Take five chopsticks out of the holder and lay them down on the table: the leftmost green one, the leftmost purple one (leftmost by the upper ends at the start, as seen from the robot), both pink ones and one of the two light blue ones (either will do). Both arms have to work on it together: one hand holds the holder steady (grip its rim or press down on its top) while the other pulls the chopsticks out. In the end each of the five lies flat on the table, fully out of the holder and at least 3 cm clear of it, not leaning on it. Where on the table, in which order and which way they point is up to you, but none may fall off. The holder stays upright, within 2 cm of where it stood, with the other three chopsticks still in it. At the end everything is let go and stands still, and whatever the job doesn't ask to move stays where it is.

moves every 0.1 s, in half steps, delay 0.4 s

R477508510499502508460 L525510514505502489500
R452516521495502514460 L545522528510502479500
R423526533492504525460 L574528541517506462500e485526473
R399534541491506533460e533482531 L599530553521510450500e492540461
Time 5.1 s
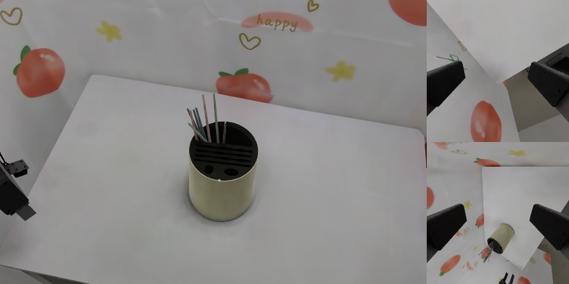C558 R598626310501583555490555417086e556545217 L400683333501600496568497427086e371654299

R390536544491506535468e544478536 L597518549523512448500
R386534547491506535483 L592506542525512447500
R384538549491508537500 L586492534525512447500
R386538549491508537500e534494567 L581480529527514447500
R384538549489508537500e541496573 L574464521527516449500
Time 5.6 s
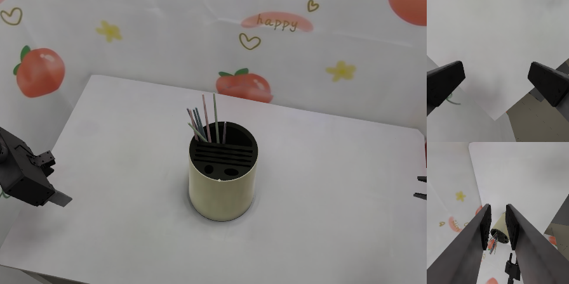C558 R579632318486585551474547416009e559544224 L419688345533594511560488421086e371661293

R386536547489506537500 L566454514527516449500
R386538547491506537500 L563444510529516449500
R386538549491508537500 L561442506527518449500
R390538548489508535500 L561438506529518449500
R394538544489508535500e533538591 L559438507529518449500
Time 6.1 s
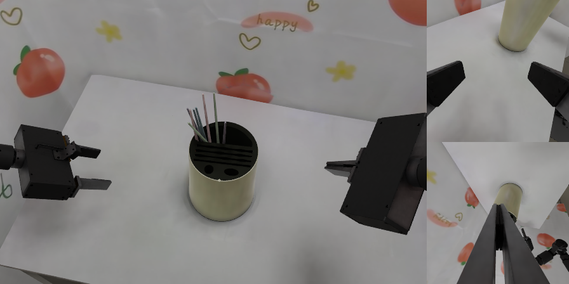C558 R551640330464580547456530415000e566542238 L441684353572566522541485410086e376673282

R419542534494506525500e534538581 L559438507529518449500
R446546527495504514500 L557438507527518449500
R464548521497502508500 L559436507527518449500
R477546512 L559436507528518451500
R489526507 L559450505517512468500
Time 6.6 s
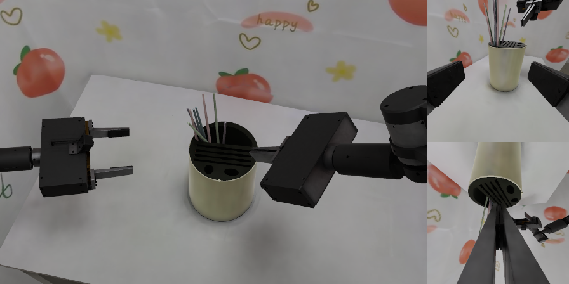C558 R520650343442568544444506417000e571549262 L459668355597517519520499402086e386678277

R498506502e517506512 L555464503507504487500
Re519502508 L528484501
hold
L494502501
L494502501
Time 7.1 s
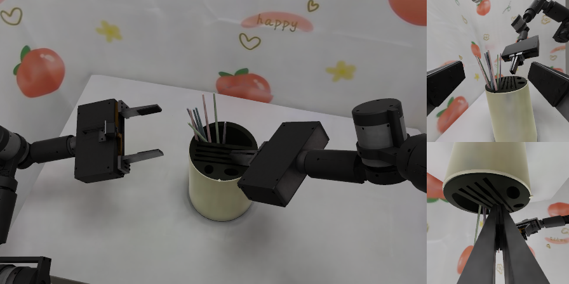C558 R511660347438565544442500418000e573558274 L477651357596472503508519402086e401672288

L496500498
hold
hold
hold
hold
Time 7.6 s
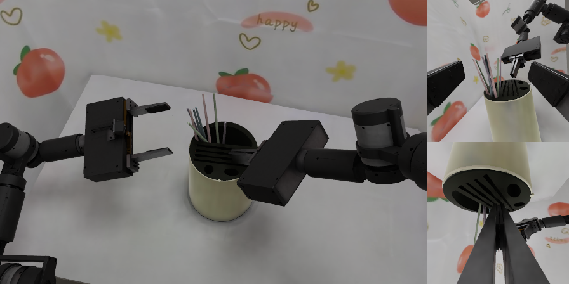C558 R511660348438565544442501418000e575558274 L480650357596471502508519402086e403671289

hold
R504514500 L514498501498500498460
R508526501 L530498499496500498460
R506520499 L526498498498502500460
R504512498 L518498498498502500460
R502508498 L510498501498500500478e486502501
R502508498 L502500500500500500493e478504500
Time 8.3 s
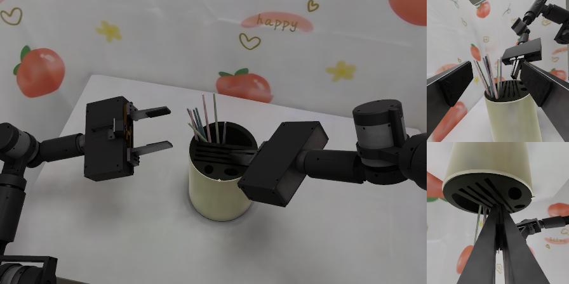C558 R512662348438565544443501418000e576558276 L481649357596471503509519402057e404671289

R502504500e513504507
Re511504505
hold
hold
hold
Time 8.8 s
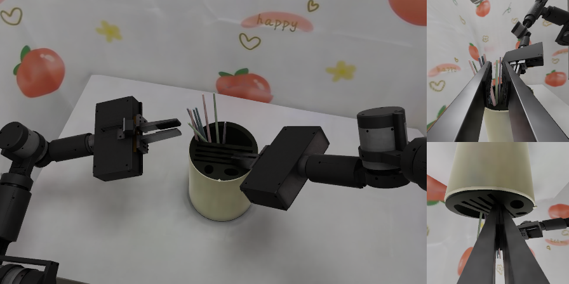C558 R512664348438564545442501418000e578560278 L485649357596471502507517402012e404671289

L520494500
L538488502
L534488501
L526490502
L514496501500500500489e492500503
L504498500500500500489e486502501
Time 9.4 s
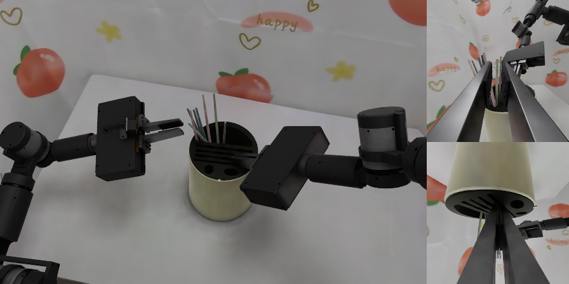C558 R512664348437564545442500418000e579560278 L487649357596471502508517402011e404671289

hold
hold
hold
L494478497
L489456493
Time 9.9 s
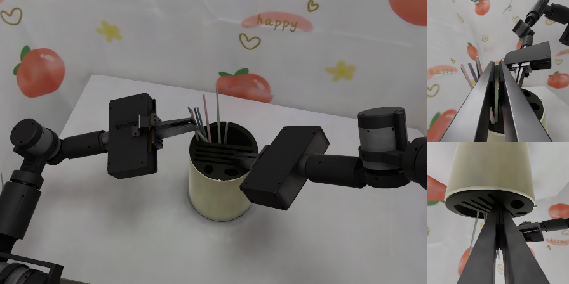C558 R512664348437564545442500418000e579560278 L492647357596471502507517402003e405670290

L483426486
L474402482
L472390480e461494512
L472384478e460486520
L474380482
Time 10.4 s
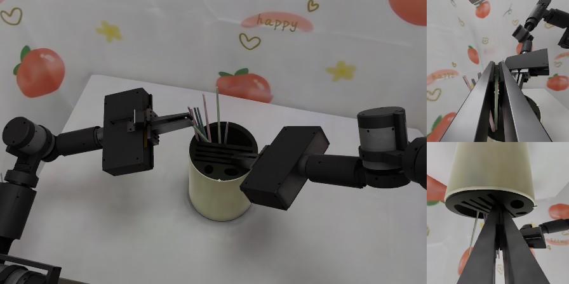C558 R512664348437564545442500418000e579560278 L491642357595470502507517402003e405671289

L478376484
L483382488
L485386491
L489412493
L491436495
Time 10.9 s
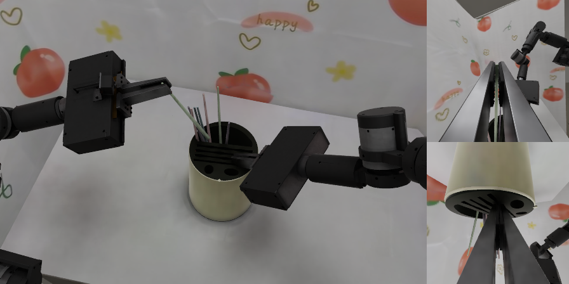C558 R512664348437564545442500418000e579560278 L483609351595470502507516402003e397667294

L496468498
L500492498e508498501
Le510504499
hold
hold
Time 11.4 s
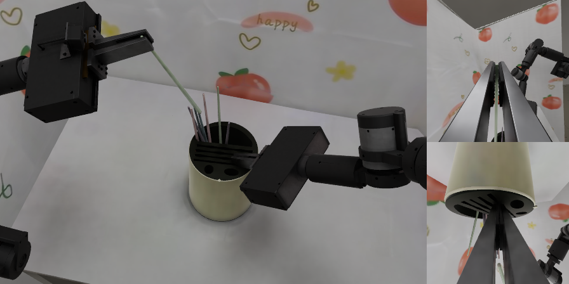C558 R512664348437564545442500418000e579560278 L480585349595470502508517402003e393657303

hold
L494482499499498512497
L490464497496498524497
L484482497496496541497
L482508498495496553497
L486566501495494555497
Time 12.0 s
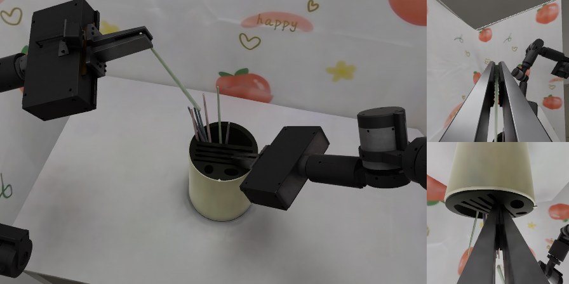C558 R512664348437564545442500418000e579560278 L480584349596472503508517402003e393654304

L490616503495494555497
L492636505493496553497
L494636505493496551497e496488504
L494636503493496551497e509490507
L492634503493496551497
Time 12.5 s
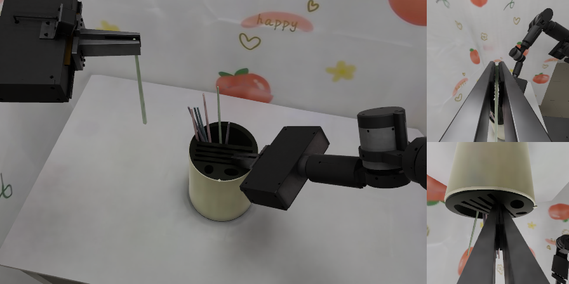C558 R512664348437564545442500418000e579560278 L477591348599514506504514401003e380635312

L492634505493496551497
L492636505493496551497
L492634503493496551497e547500512
L492632503493496551497e561506510
L494632505495496551497
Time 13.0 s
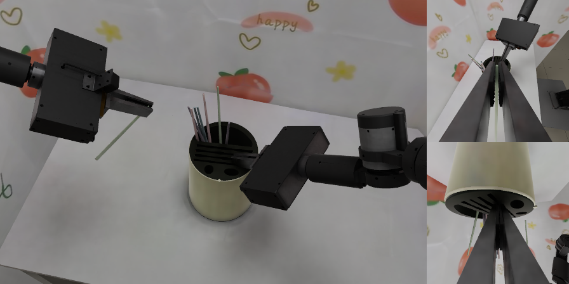C558 R512664348437564545442500418000e579560278 L474629350579560508503508400003e379631313

L494634503493496551497
L490632503492496549497
L488630505494498549497e592524494
L479626510496498539498e579540485
L473626513495498531498
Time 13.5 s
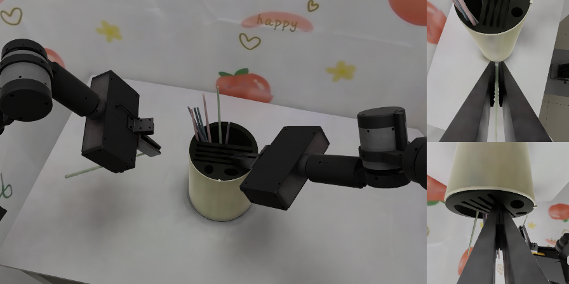C558 R512664348437564545442500418000e579560278 L472666351541591505505503400003e392630316

L465614517496498522498
L465594517499498512498
L477568512499498506498e513536485
L490544505e517530484
L498520500500500502514
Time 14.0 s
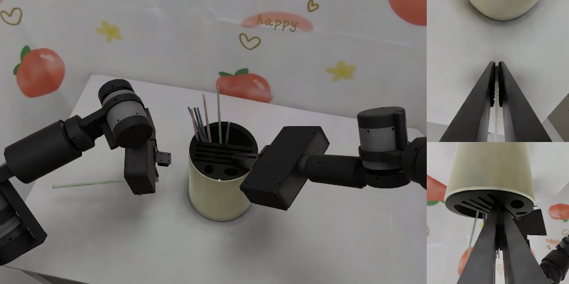C558 R512664348437564545442500418000e579560278 L466698354506600501508500400003e409635314

L500504500500502502512
hold
hold
hold
hold
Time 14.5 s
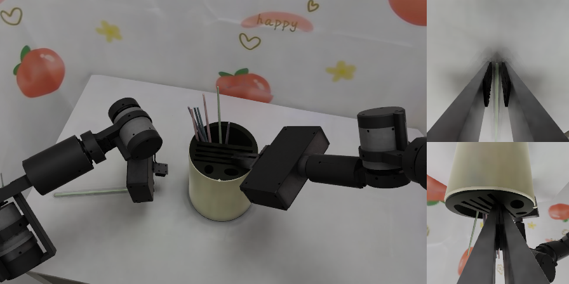C558 R512664348437564545442500418000e579560278 L461714356500600500508500400014e412642311

hold
hold
hold
hold
L509480507501498488500
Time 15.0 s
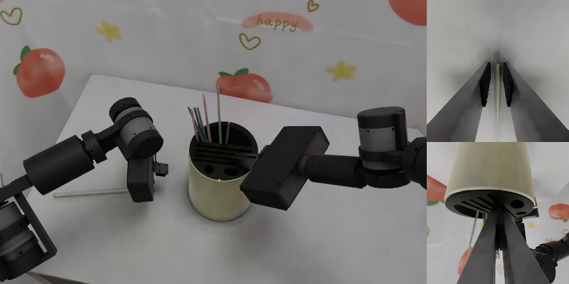C558 R512664348437564545442500418000e579560278 L462714356500600500508500400015e411642311

L515458513502498476500
L522432520502496462500
L532410525501492450500
L535402527503492447495
L538398525503494445495
L540398522503494444500
L540398520503492444500
L540396520503492444500
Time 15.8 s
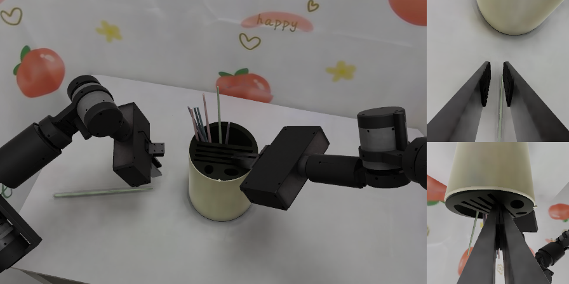C558 R512664348437564545442500418000e579560278 L469697361533595502511498401014e401644311

L542394520503492444500
L536404515503492444500
L531414513503492444500
L519436510501492444500
L509452505503494444500
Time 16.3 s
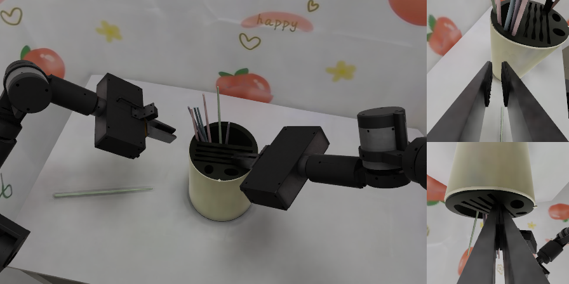C558 R512664348437564545442500418000e579560278 L480668367576564508515494401011e393650308

L502468504501494444500
L498480502499494446500
L520488504499496466500
L543494506499498486500
L528494503
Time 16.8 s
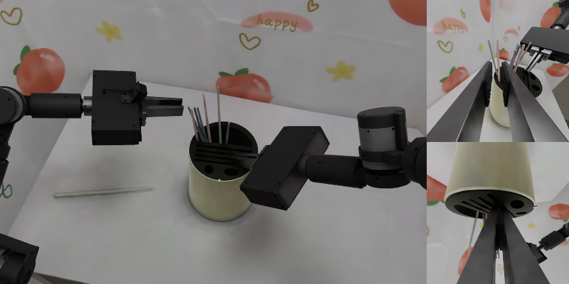C558 R512664348437564545442500418000e579560278 L486649370598516515517489402011e396662299

L508498501
hold
hold
hold
L518498504
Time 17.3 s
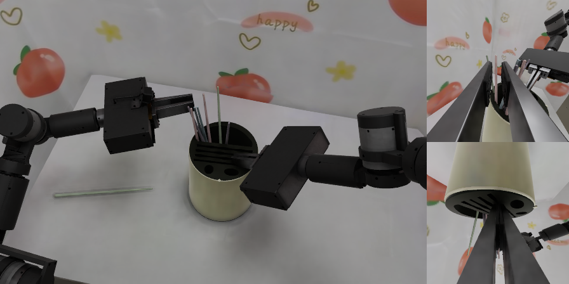C558 R512664348437564545442500418000e579560278 L492646370598494517516485402011e403668293

L539496508498500500500
L537496507
L529496505
L514498503500500500489e489494509
L504500500500500500489e482498506
L498502502
hold
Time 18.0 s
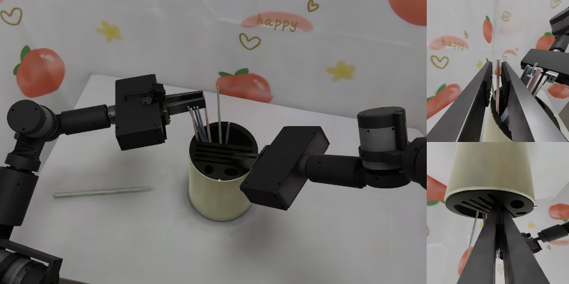C558 R512664348437564545442500418000e579560278 L497646372598494518517484403011e406666294

hold
L498478502
L497454506
L495422511
L493398513
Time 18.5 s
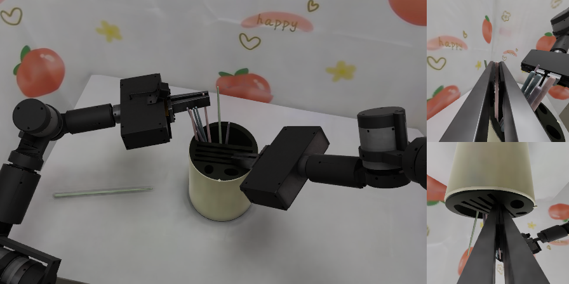C558 R512664348437564545442500418000e579560278 L499646372598494517516484403003e405665296

L491384513e478448542
L489378511e478438544
L489376507504500498497
L488374503
L488380499504500498497
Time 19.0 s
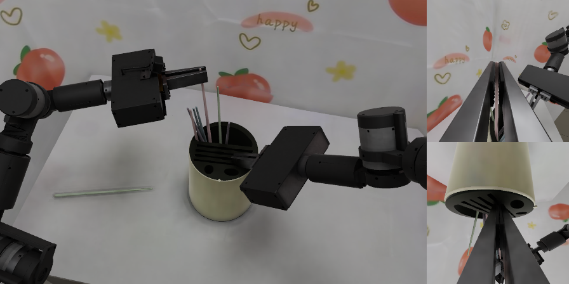C558 R512664348437564545442500418000e579560278 L498627374598494518516483403003e404658302

L487382495508500495497
L489412495506500495497
L492436497
L496470498
L500492498
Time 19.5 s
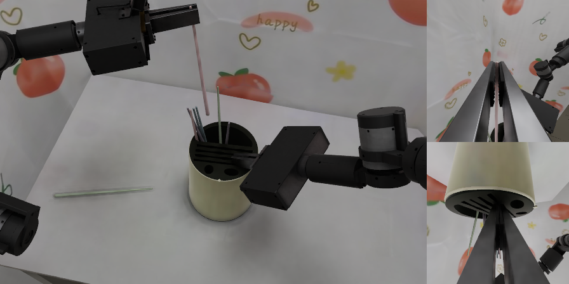C558 R512664348437564545442500418000e579560278 L495597375598492517516486402003e401643311

hold
hold
hold
L499526510500500502497
L498552518501500506498
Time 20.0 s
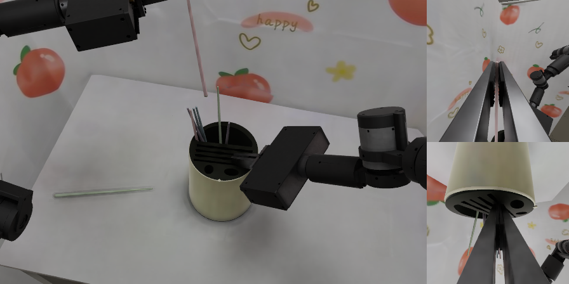C558 R512664348437564545442500418000e579560278 L494583375598490517516488402003e400635314

L492590519497502514497
L486618517498504522497
L478630502497504536497
L471630487496504545497
L465630473497506553498
L460624461497506556497
L458624456497506558497
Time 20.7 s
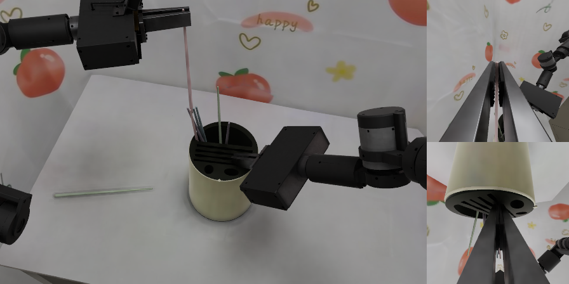C558 R512664348437564545442500418000e579560278 L491605379599504516516489402003e397638313

L456624454498506560498
L456622454496508561498e505490506
L456620456495508559498e516496505
L460620454497506558498
L458620456497506558498
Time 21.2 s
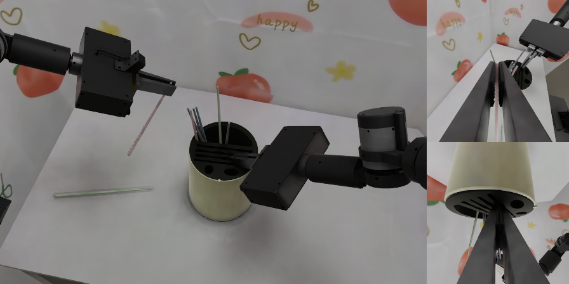C558 R512664348437564545442500418000e579560278 L481640369584553509515494401003e388636314

L456622454496508561498
L456620454496508561498
L462620461497506553498
L465624467498506548498e561546484
L480612484499504530498e552558477
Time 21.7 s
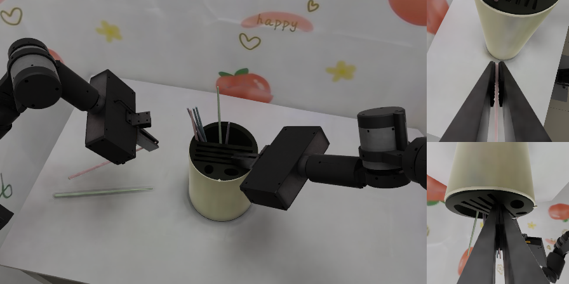C558 R512664348437564545442500418000e579560278 L468673357542591503511499401003e392635315

L494602497499502514498
L498574498499500506498
L500546500
L500520500500500502514e513520489
L500506500500500502509e511514491
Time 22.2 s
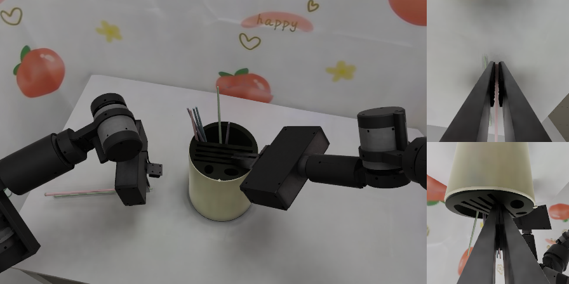C558 R512664348437564545442500418000e579560278 L460705350503600500507500400003e405642312

hold
hold
hold
hold
hold
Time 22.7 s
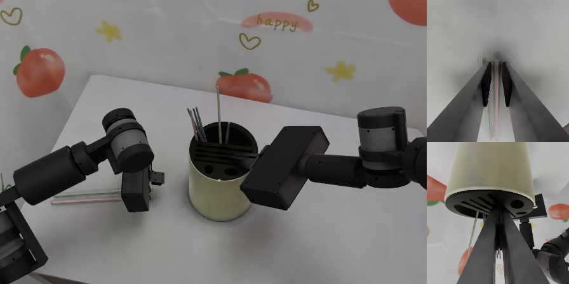C558 R512664348437564545442500418000e579560278 L460713350500600500507500400013e407647310

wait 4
L508476503501500488500
L515452509500498476500
L521424514500496462500
L530402515502496452500
L530400517503496447500
L530404519503498444500
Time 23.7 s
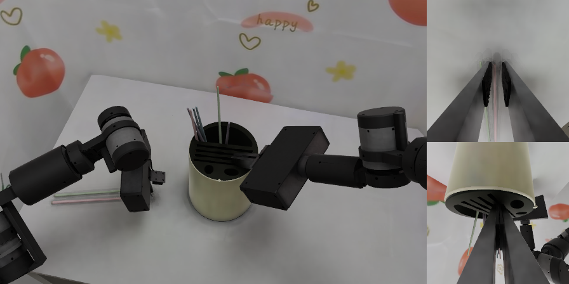C558 R512664348437564545442500418000e579560278 L462710350507600499507499400012e405647310

L528410520503498444500
L526414520501496444500
L524420518501496444500
L524424520501496444500e499540470
L524424520501496444500e511540471
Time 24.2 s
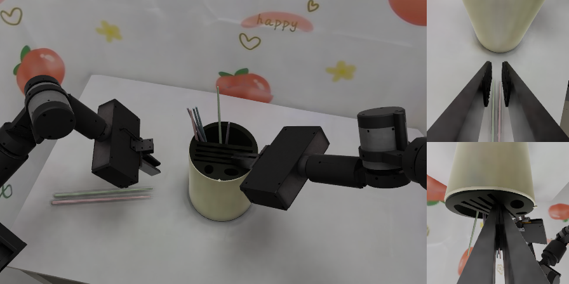C558 R512664348437564545442500418000e579560278 L470685355552585502508497400012e392650308

L524424518501496444500
L524426518501496444500
L522424518501496442500
L503442512501496444500
L488456505499496448500
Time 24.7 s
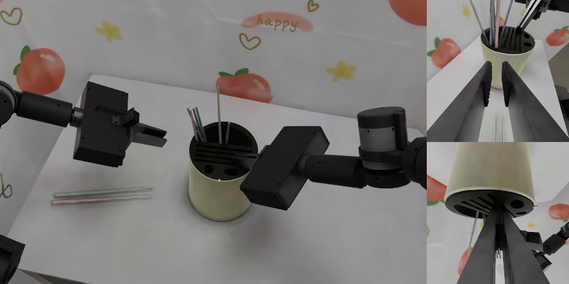C558 R512664348437564545442500418000e579560278 L476662360588546506509495401012e390659301

L510476503499498468500
L537488505499500484500
L526494502499500494500
L508498501
hold
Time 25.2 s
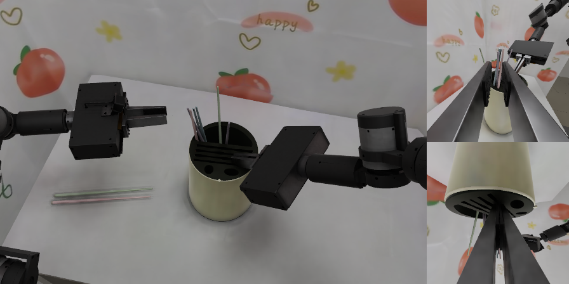C558 R512664348437564545442500418000e579560278 L479647363600499509509491401012e396668293

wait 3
L518498502
L539496504504502500500
L536496503
L528498503
L514500503
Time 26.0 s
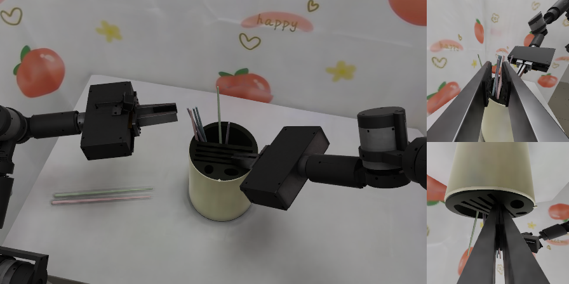C558 R512664348437564545442500418000e579560278 L484646364599494509508490401012e400668293

Le490502501
L500500500500498500488e488502499
L500500500500498500488
hold
hold
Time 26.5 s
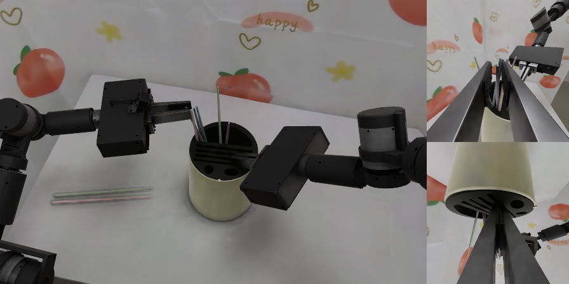C558 R512664348437564545442500418000e579560278 L491645365600494508507492401012e403666294

hold
L494478501
L490456501
L484424503
L480400504
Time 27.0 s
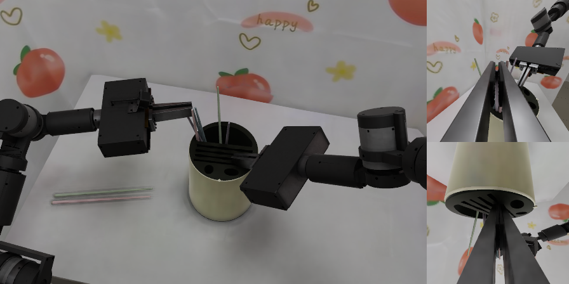C558 R512664348437564545442500418000e579560278 L491645365599493508508493401003e402666295

L478384504
L476380504
L478376504
L480374504
L486380501
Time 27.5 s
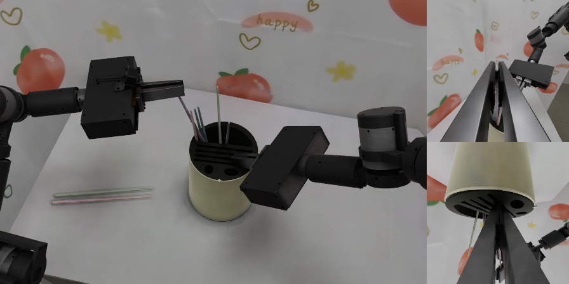C558 R512664348437564545442500418000e579560278 L488630365599493509508491401003e400662298

L488382501
L492410501
L494436501
L498470500
L500492498
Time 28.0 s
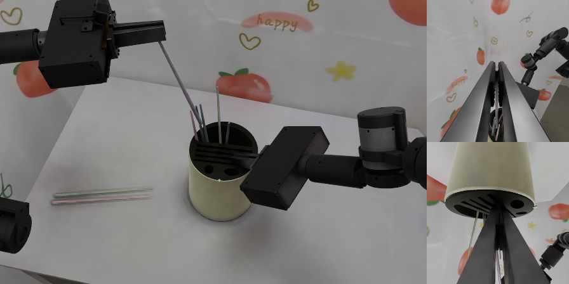C558 R512664348437564545442500418000e579560278 L482594367599493509508492401003e396645310

hold
hold
hold
hold
L477516494499500512498
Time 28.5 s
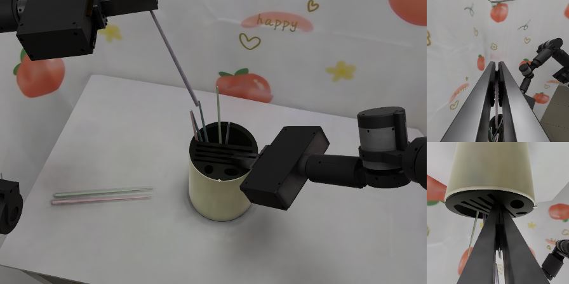C558 R512664348437564545442500418000e579560278 L481583366599493508508493401003e396636313

L455532486498500526498
L439560475500502542498
L433586468499504554498
L453610468497502556498
L477626466497502556498
L495636466497502556498
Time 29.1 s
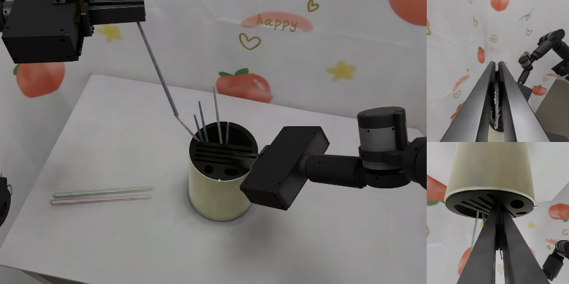C558 R512664348437564545442500418000e579560278 L477587365600503508509492401003e391634314

L507634469497502553498
L511632469497502551498e531514505
L511632469499504550498e541518506
L513634469499504550498
L513634467497502551498
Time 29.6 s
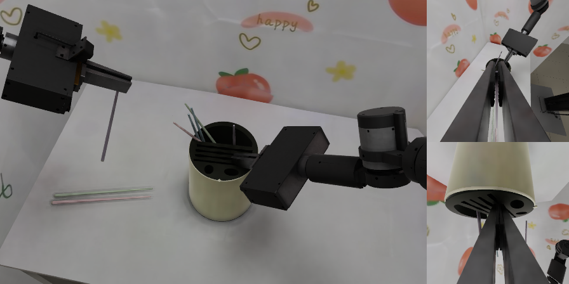C558 R512664348437564545442500418000e579560278 L467621355582557505510495401003e382628314

L511632467497504551498
L511632469499504550498
L505630471498502548498e576530493
L502632474496502549498e583536486
L483632488498502544498
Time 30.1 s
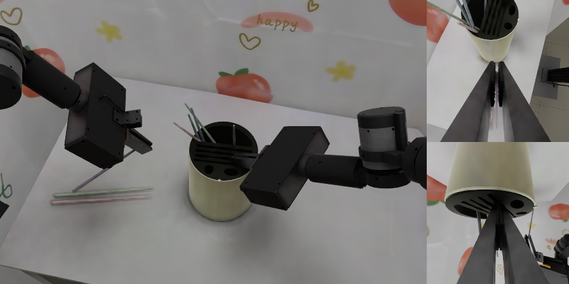C558 R512664348437564545442500418000e579560278 L470657347546589502509497400003e392631315

L466628499498504540498
L459614508497502536498
L459596512499502528498e542538476
L474568506499502516498e532542475
L490544501499500508498
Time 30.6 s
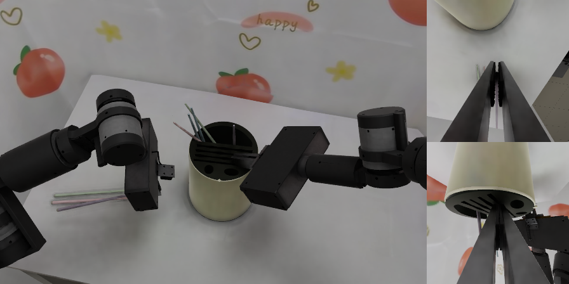C558 R512664348437564545442500418000e579560278 L468693342502600499509499400003e409638313

L496520500500500504514
L500504500500500500509
hold
hold
hold
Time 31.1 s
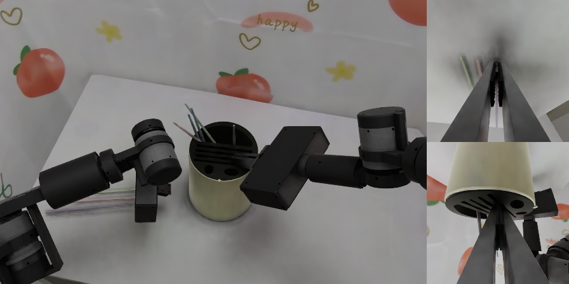C558 R512664348437564545442500418000e579560278 L460713344484599498508499400007e417644309

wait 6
L494480519503500486500
L489462537504500474500
L494440543506498457507
L502422542507498443507
L511414531508498439500e416534482
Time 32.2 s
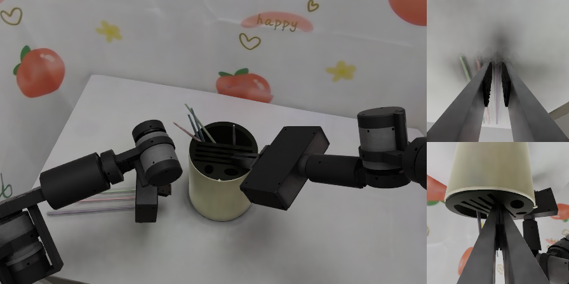C558 R512664348437564545442500418000e579560278 L460713344484599498507500400012e417644309

L522416516508498439500e435544472
L527416512508500437500
L525416514508500439500
L527416512508500437500
L525416512508498437500
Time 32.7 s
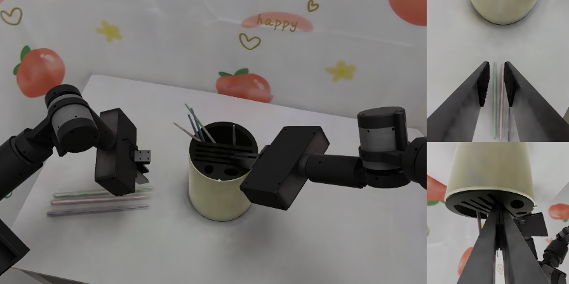C558 R512664348437564545442500418000e579560278 L462693354533594505508503400018e394650308

L521426510506498439500
L519436508506500439500
L515452507506500437500
L513460505506498435500
L508474503506498435500
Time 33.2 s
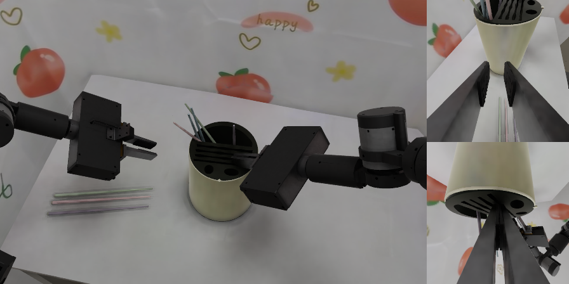C558 R512664348437564545442500418000e579560278 L470670357580559512510506401018e385662298

L504484500506500437500
L500490500504500439500
L502490500504500439500
L524484504502500460500
L545478506500500480500
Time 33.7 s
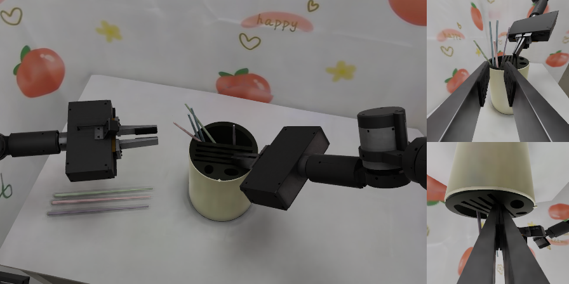C558 R512664348437564545442500418000e579560278 L473659359599502514514508401018e391674285

L528486503501500492500
L508496501
hold
hold
hold
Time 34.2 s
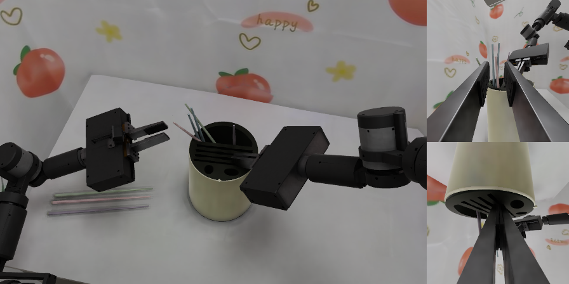C558 R512664348437564545442500418000e579560278 L479655359593466513516505401018e402676282

L506500503493500507500
L513502507487500513500
L521502506487498515500
L527500506485498515500
L527498506493500509500e484500505
L524496504e487496509
L512498503498500500482
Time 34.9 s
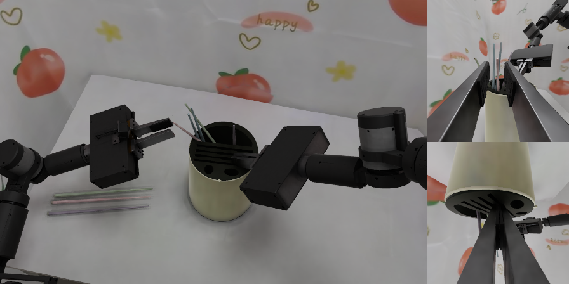C558 R512664348437564545442500418000e579560278 L481654361594470515516501401018e403676282

L504498500500500500482
hold
hold
hold
L488480499
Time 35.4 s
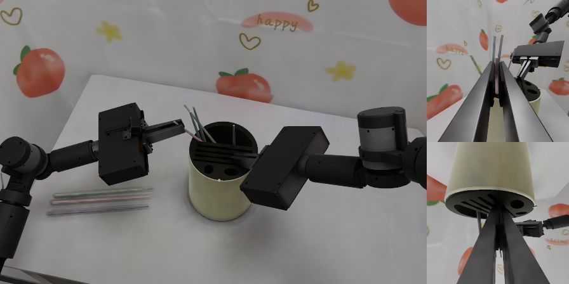C558 R512664348437564545442500418000e579560278 L486655362596478517517495402004e401676282

L478458498
L463428495
L449404495
L443392495
L443386493
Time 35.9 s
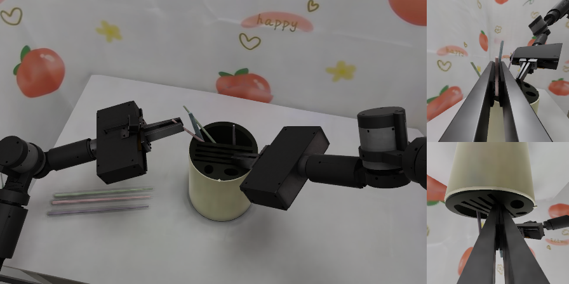C558 R512664348437564545442500418000e579560278 L485651361596478517517496401004e400676283

L449382495
L455378496
L463378495
L470380497
L480408498
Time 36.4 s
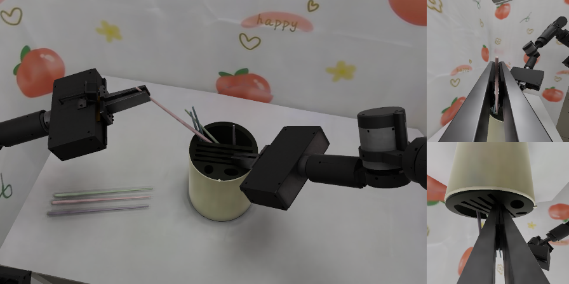C558 R512664348437564545442500418000e579560278 L473627360596478517517495402004e391673286

L486434497
L492468499
L498492500
hold
hold
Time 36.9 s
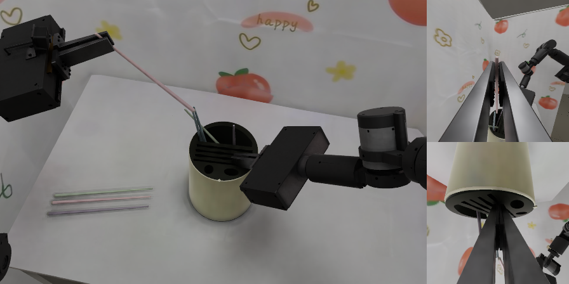C558 R512664348437564545442500418000e579560278 L463595359596477517517496401004e384660298

hold
L502478518498500504497
L501452536499500508497
L500456542497500528497
L498472544490500549497
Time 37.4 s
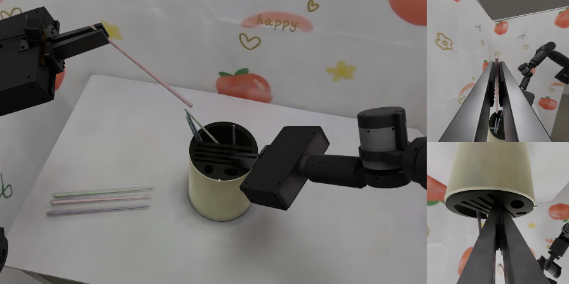C558 R512664348437564545442500418000e579560278 L463592359596477517517496401004e382656301

L493528511491500557497
L492580479491500559497
L491616467490500561497
L490628459488500561497
L490630457487500559497e507482507
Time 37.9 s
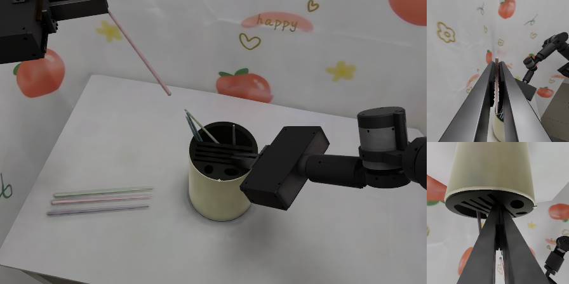C558 R512664348437564545442500418000e579560278 L463587367598505517518495402003e377635311

L490630457490500561497e521488512
L490630455490500561497
L488630455488500561497
L490630455488502561497
L488628453488502561497e574514517
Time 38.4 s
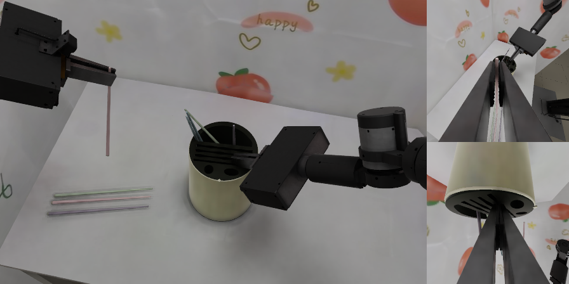C558 R512664348437564545442500418000e579560278 L460620358579560514521495402003e373624312

L488628455488500561497e592530516
L492630453488502561497
L492628453488502561497
L490628453488502561497e610550490
L493630465489502551497e606568476
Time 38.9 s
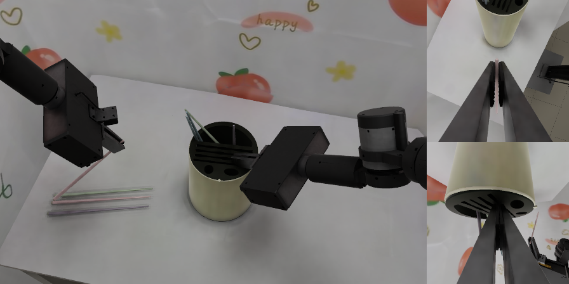C558 R512664348437564545442500418000e579560278 L456655346532595505524497403003e386623316

L494634478492500545497
L497624494495500531497
L501610508495500516497
L501578508499500508497e541544470
L500548504e527544471
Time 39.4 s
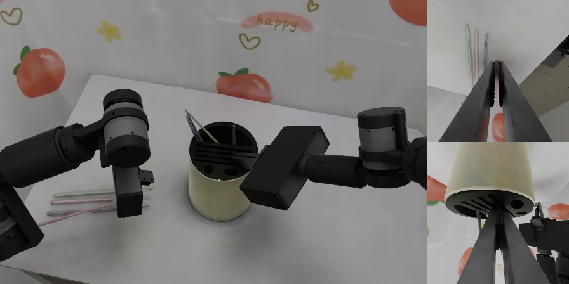C558 R512664348437564545442500418000e579560278 L454690335478597494525499403003e411634314

L502524500498500502514
L502506498498500502508
L502500500
hold
hold
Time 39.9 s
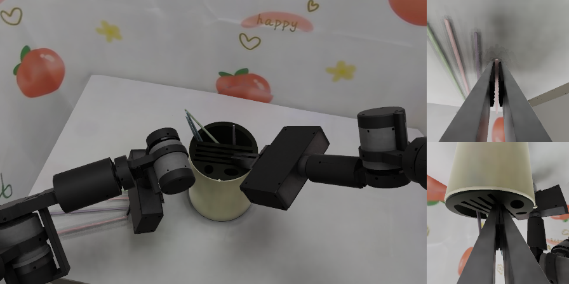C558 R512664348437564545442500418000e579560278 L453712336466594491525500403007e422643308

hold
hold
hold
hold
hold
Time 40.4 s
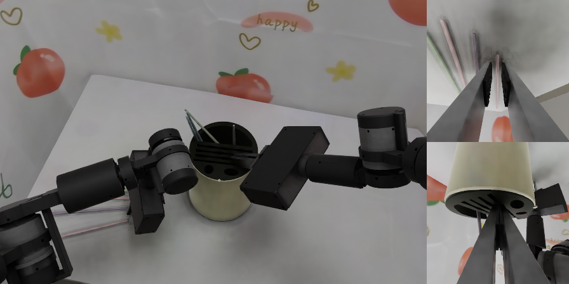C558 R512664348437564545442500418000e579560278 L453712336466594491525500403011e422643308

hold
L493480515503502488500
L487462531506502475500
L484440544509502463500
L489420551510504451500e406514509
L502412546511504447500e420514499
L515410537511504445500
L527410528511506445500
L538408521511504445500
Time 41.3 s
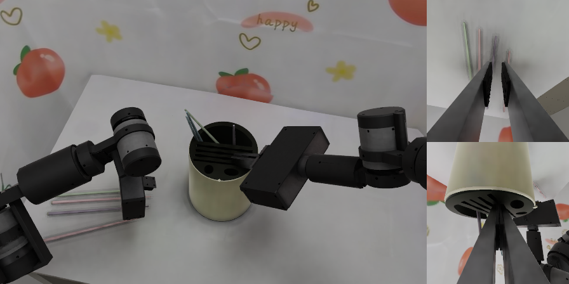C558 R512664348437564545442500418000e579560278 L453702343489599496521499402011e409644311

L542410518511504443500
L542414518511506443500
L538424517511506445500
L534428515511504443500
L529440511511504443500
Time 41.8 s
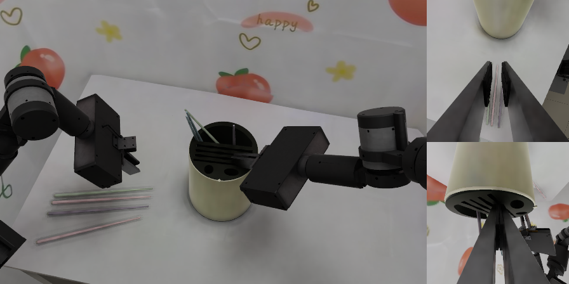C558 R512664348437564545442500418000e579560278 L460677351541591506515499401011e393648309

L527448512511504445500
L525460510509504445500
L523466510509506443500
L519476508509506443500
L517478506509504443500
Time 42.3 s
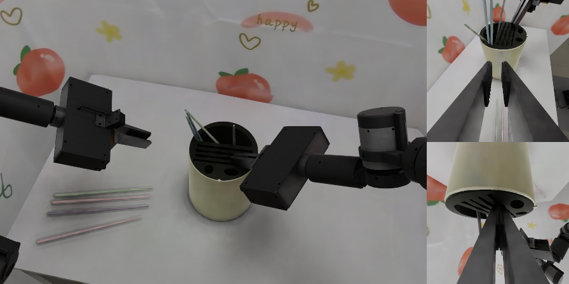C558 R512664348437564545442500418000e579560278 L469657356582556511511504401011e389659301

L517480506509504445500
L519480506509506447500
L535482505503504466500
L551486503499502484500
L530492501
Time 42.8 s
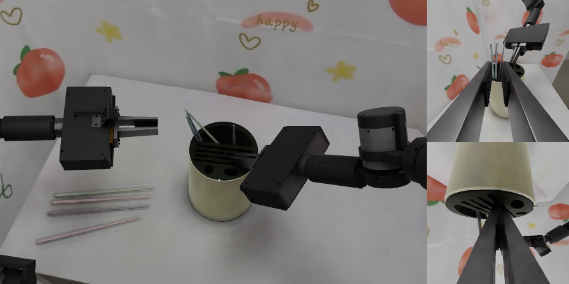C558 R512664348437564545442500418000e579560278 L474650358599511509508509401011e394670290

L508498499e496500502
hold
hold
hold
hold
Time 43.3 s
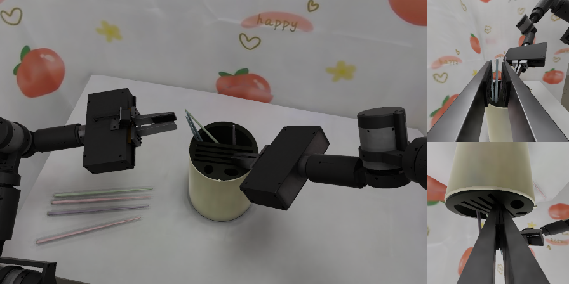C558 R512664348437564545442500418000e579560278 L483646359598483506508510401011e404671288

L518498500
L538496500
L536496501
L528496499e495496507
L514496501502500500489e486498505
L502500500502500502489
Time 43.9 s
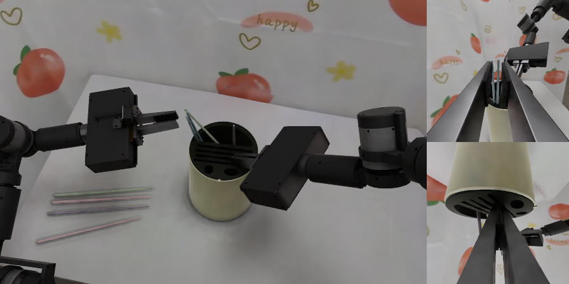C558 R512664348437564545442500418000e579560278 L485646359598483506508510401011e403671289

hold
hold
hold
L498478498
L493454495
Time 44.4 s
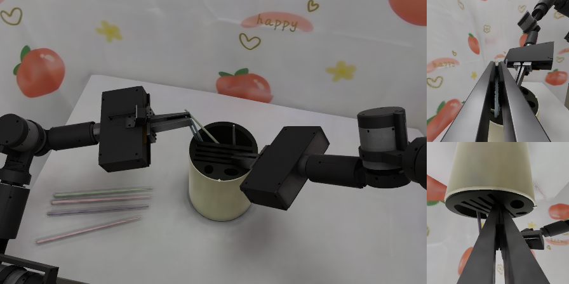C558 R512664348437564545442500418000e579560278 L491645359598483506508511401003e404671289

L489424491
L487402489
L487388489e473474531
L485380487e471466539
L485376487
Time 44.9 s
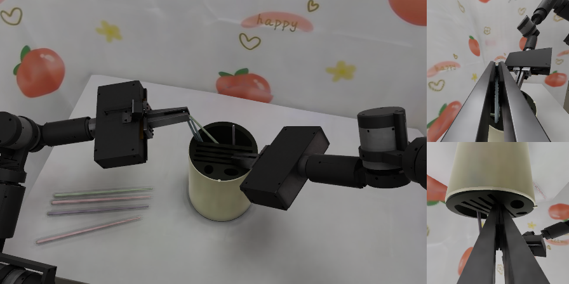C558 R512664348437564545442500418000e579560278 L490638358598484506508511401003e403670291

L489378491
L491380493
L493384493
L495414494
L496440496
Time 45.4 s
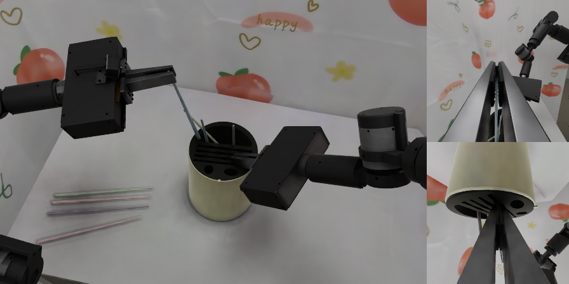C558 R512664348437564545442500418000e579560278 L486606355598483506508511401003e398661299

L498470498
L500492498
hold
hold
L495526516497498512498
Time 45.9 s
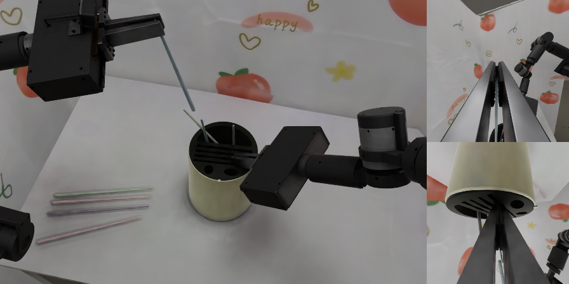C558 R512664348437564545442500418000e579560278 L484584354598483506508511401003e397649308

L489552531494496525498
L482584542492494541498
L478610546489494553498
L475620534487492557498
L476620518487492557498
L476622500487492559498
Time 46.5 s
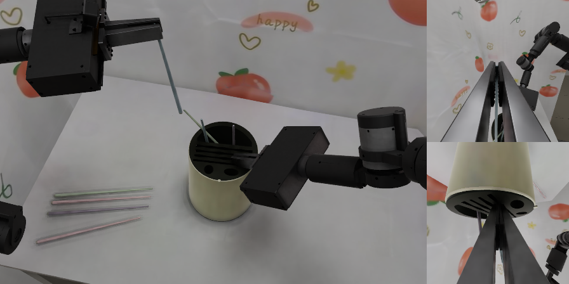C558 R512664348437564545442500418000e579560278 L483591358600497508509510401003e393644310

L476622484487492559498
L477624466487494559498e513486507
L477622452487492559498e525496508
L480620440489492559498
L478618434489494557498
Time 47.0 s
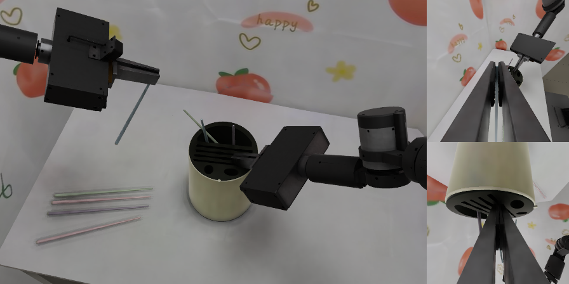C558 R512664348437564545442500418000e579560278 L476625363585551512513502401003e385633314

L478622436489494553498
L481622442488494549498e550530497
L481626448490496543498e549548489
L484628453491498537498
L482630461493498529498
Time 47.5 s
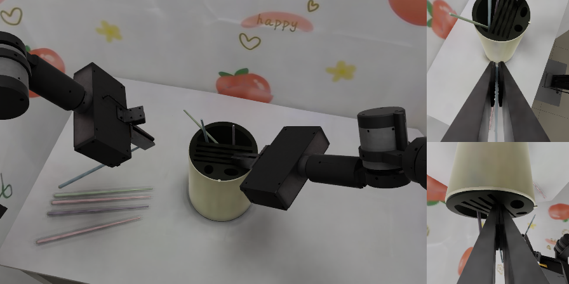C558 R512664348437564545442500418000e579560278 L470658349544589509520500402003e391631315

L483632467496496522498
L485620471496496518498e526578459
L486606475495498516498e534576455
L494576480497500510498
L497548490
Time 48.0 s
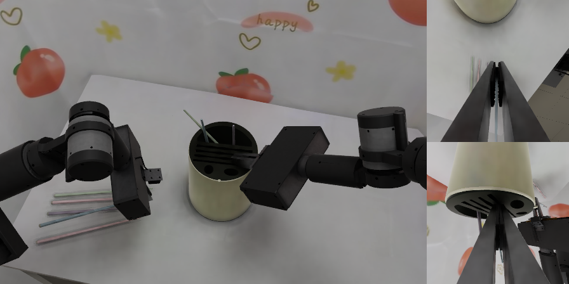C558 R512664348437564545442500418000e579560278 L465689337512599503523500403003e400641313

L500522498500500502518e511520485
L500506498498500502518e513514489
L502500498498500500506
hold
hold
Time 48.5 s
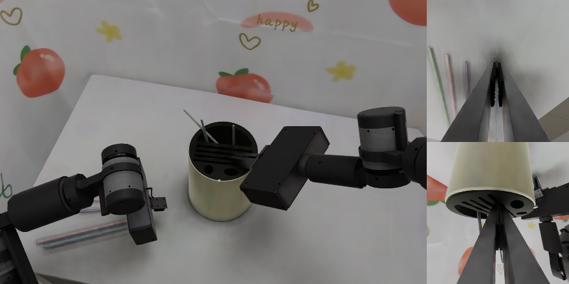C558 R512664348437564545442500418000e579560278 L462713332500600501525501403008e404656305

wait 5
R500486496500500500525 L494476501
R501472492500500500525 L488452503
R500460476500500500509 L464434505
R498456460 L442420507e477490508
R499462464 L446434507e482494504
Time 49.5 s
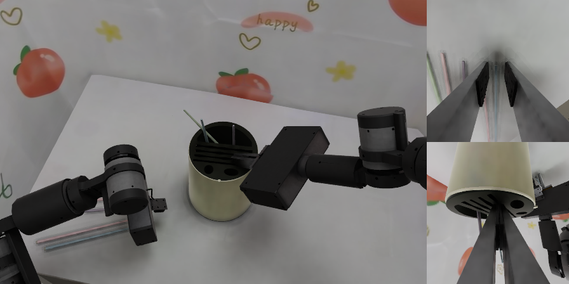C558 R513664347438564544442500418008e579560277 L462713332499600500525500403020e405657304

R497468470 L460452504
R499482484 L478476502
R500494498 L494494501
hold
hold
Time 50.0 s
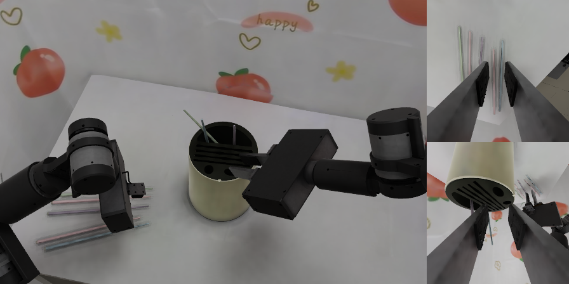C558 R513656340438565544442500418025e579552269 L452696333500600500525500403020e402654306

hold
hold
hold
hold
hold
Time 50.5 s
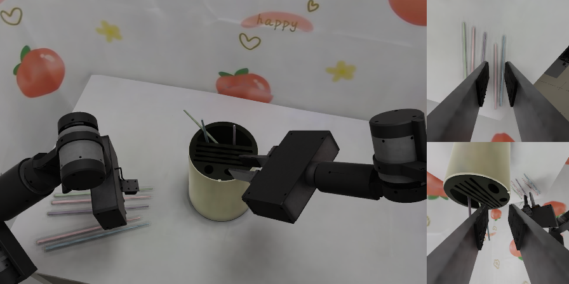C558 R512654338438565544442500418025e579551267 L450694334500600500525500403020e401653307

hold
hold
hold
hold
hold
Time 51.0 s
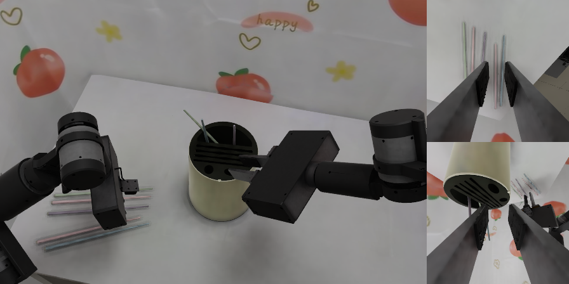C558 R512654338438565544442500418025e579551267 L450694334500600500525500403020e401653307

done
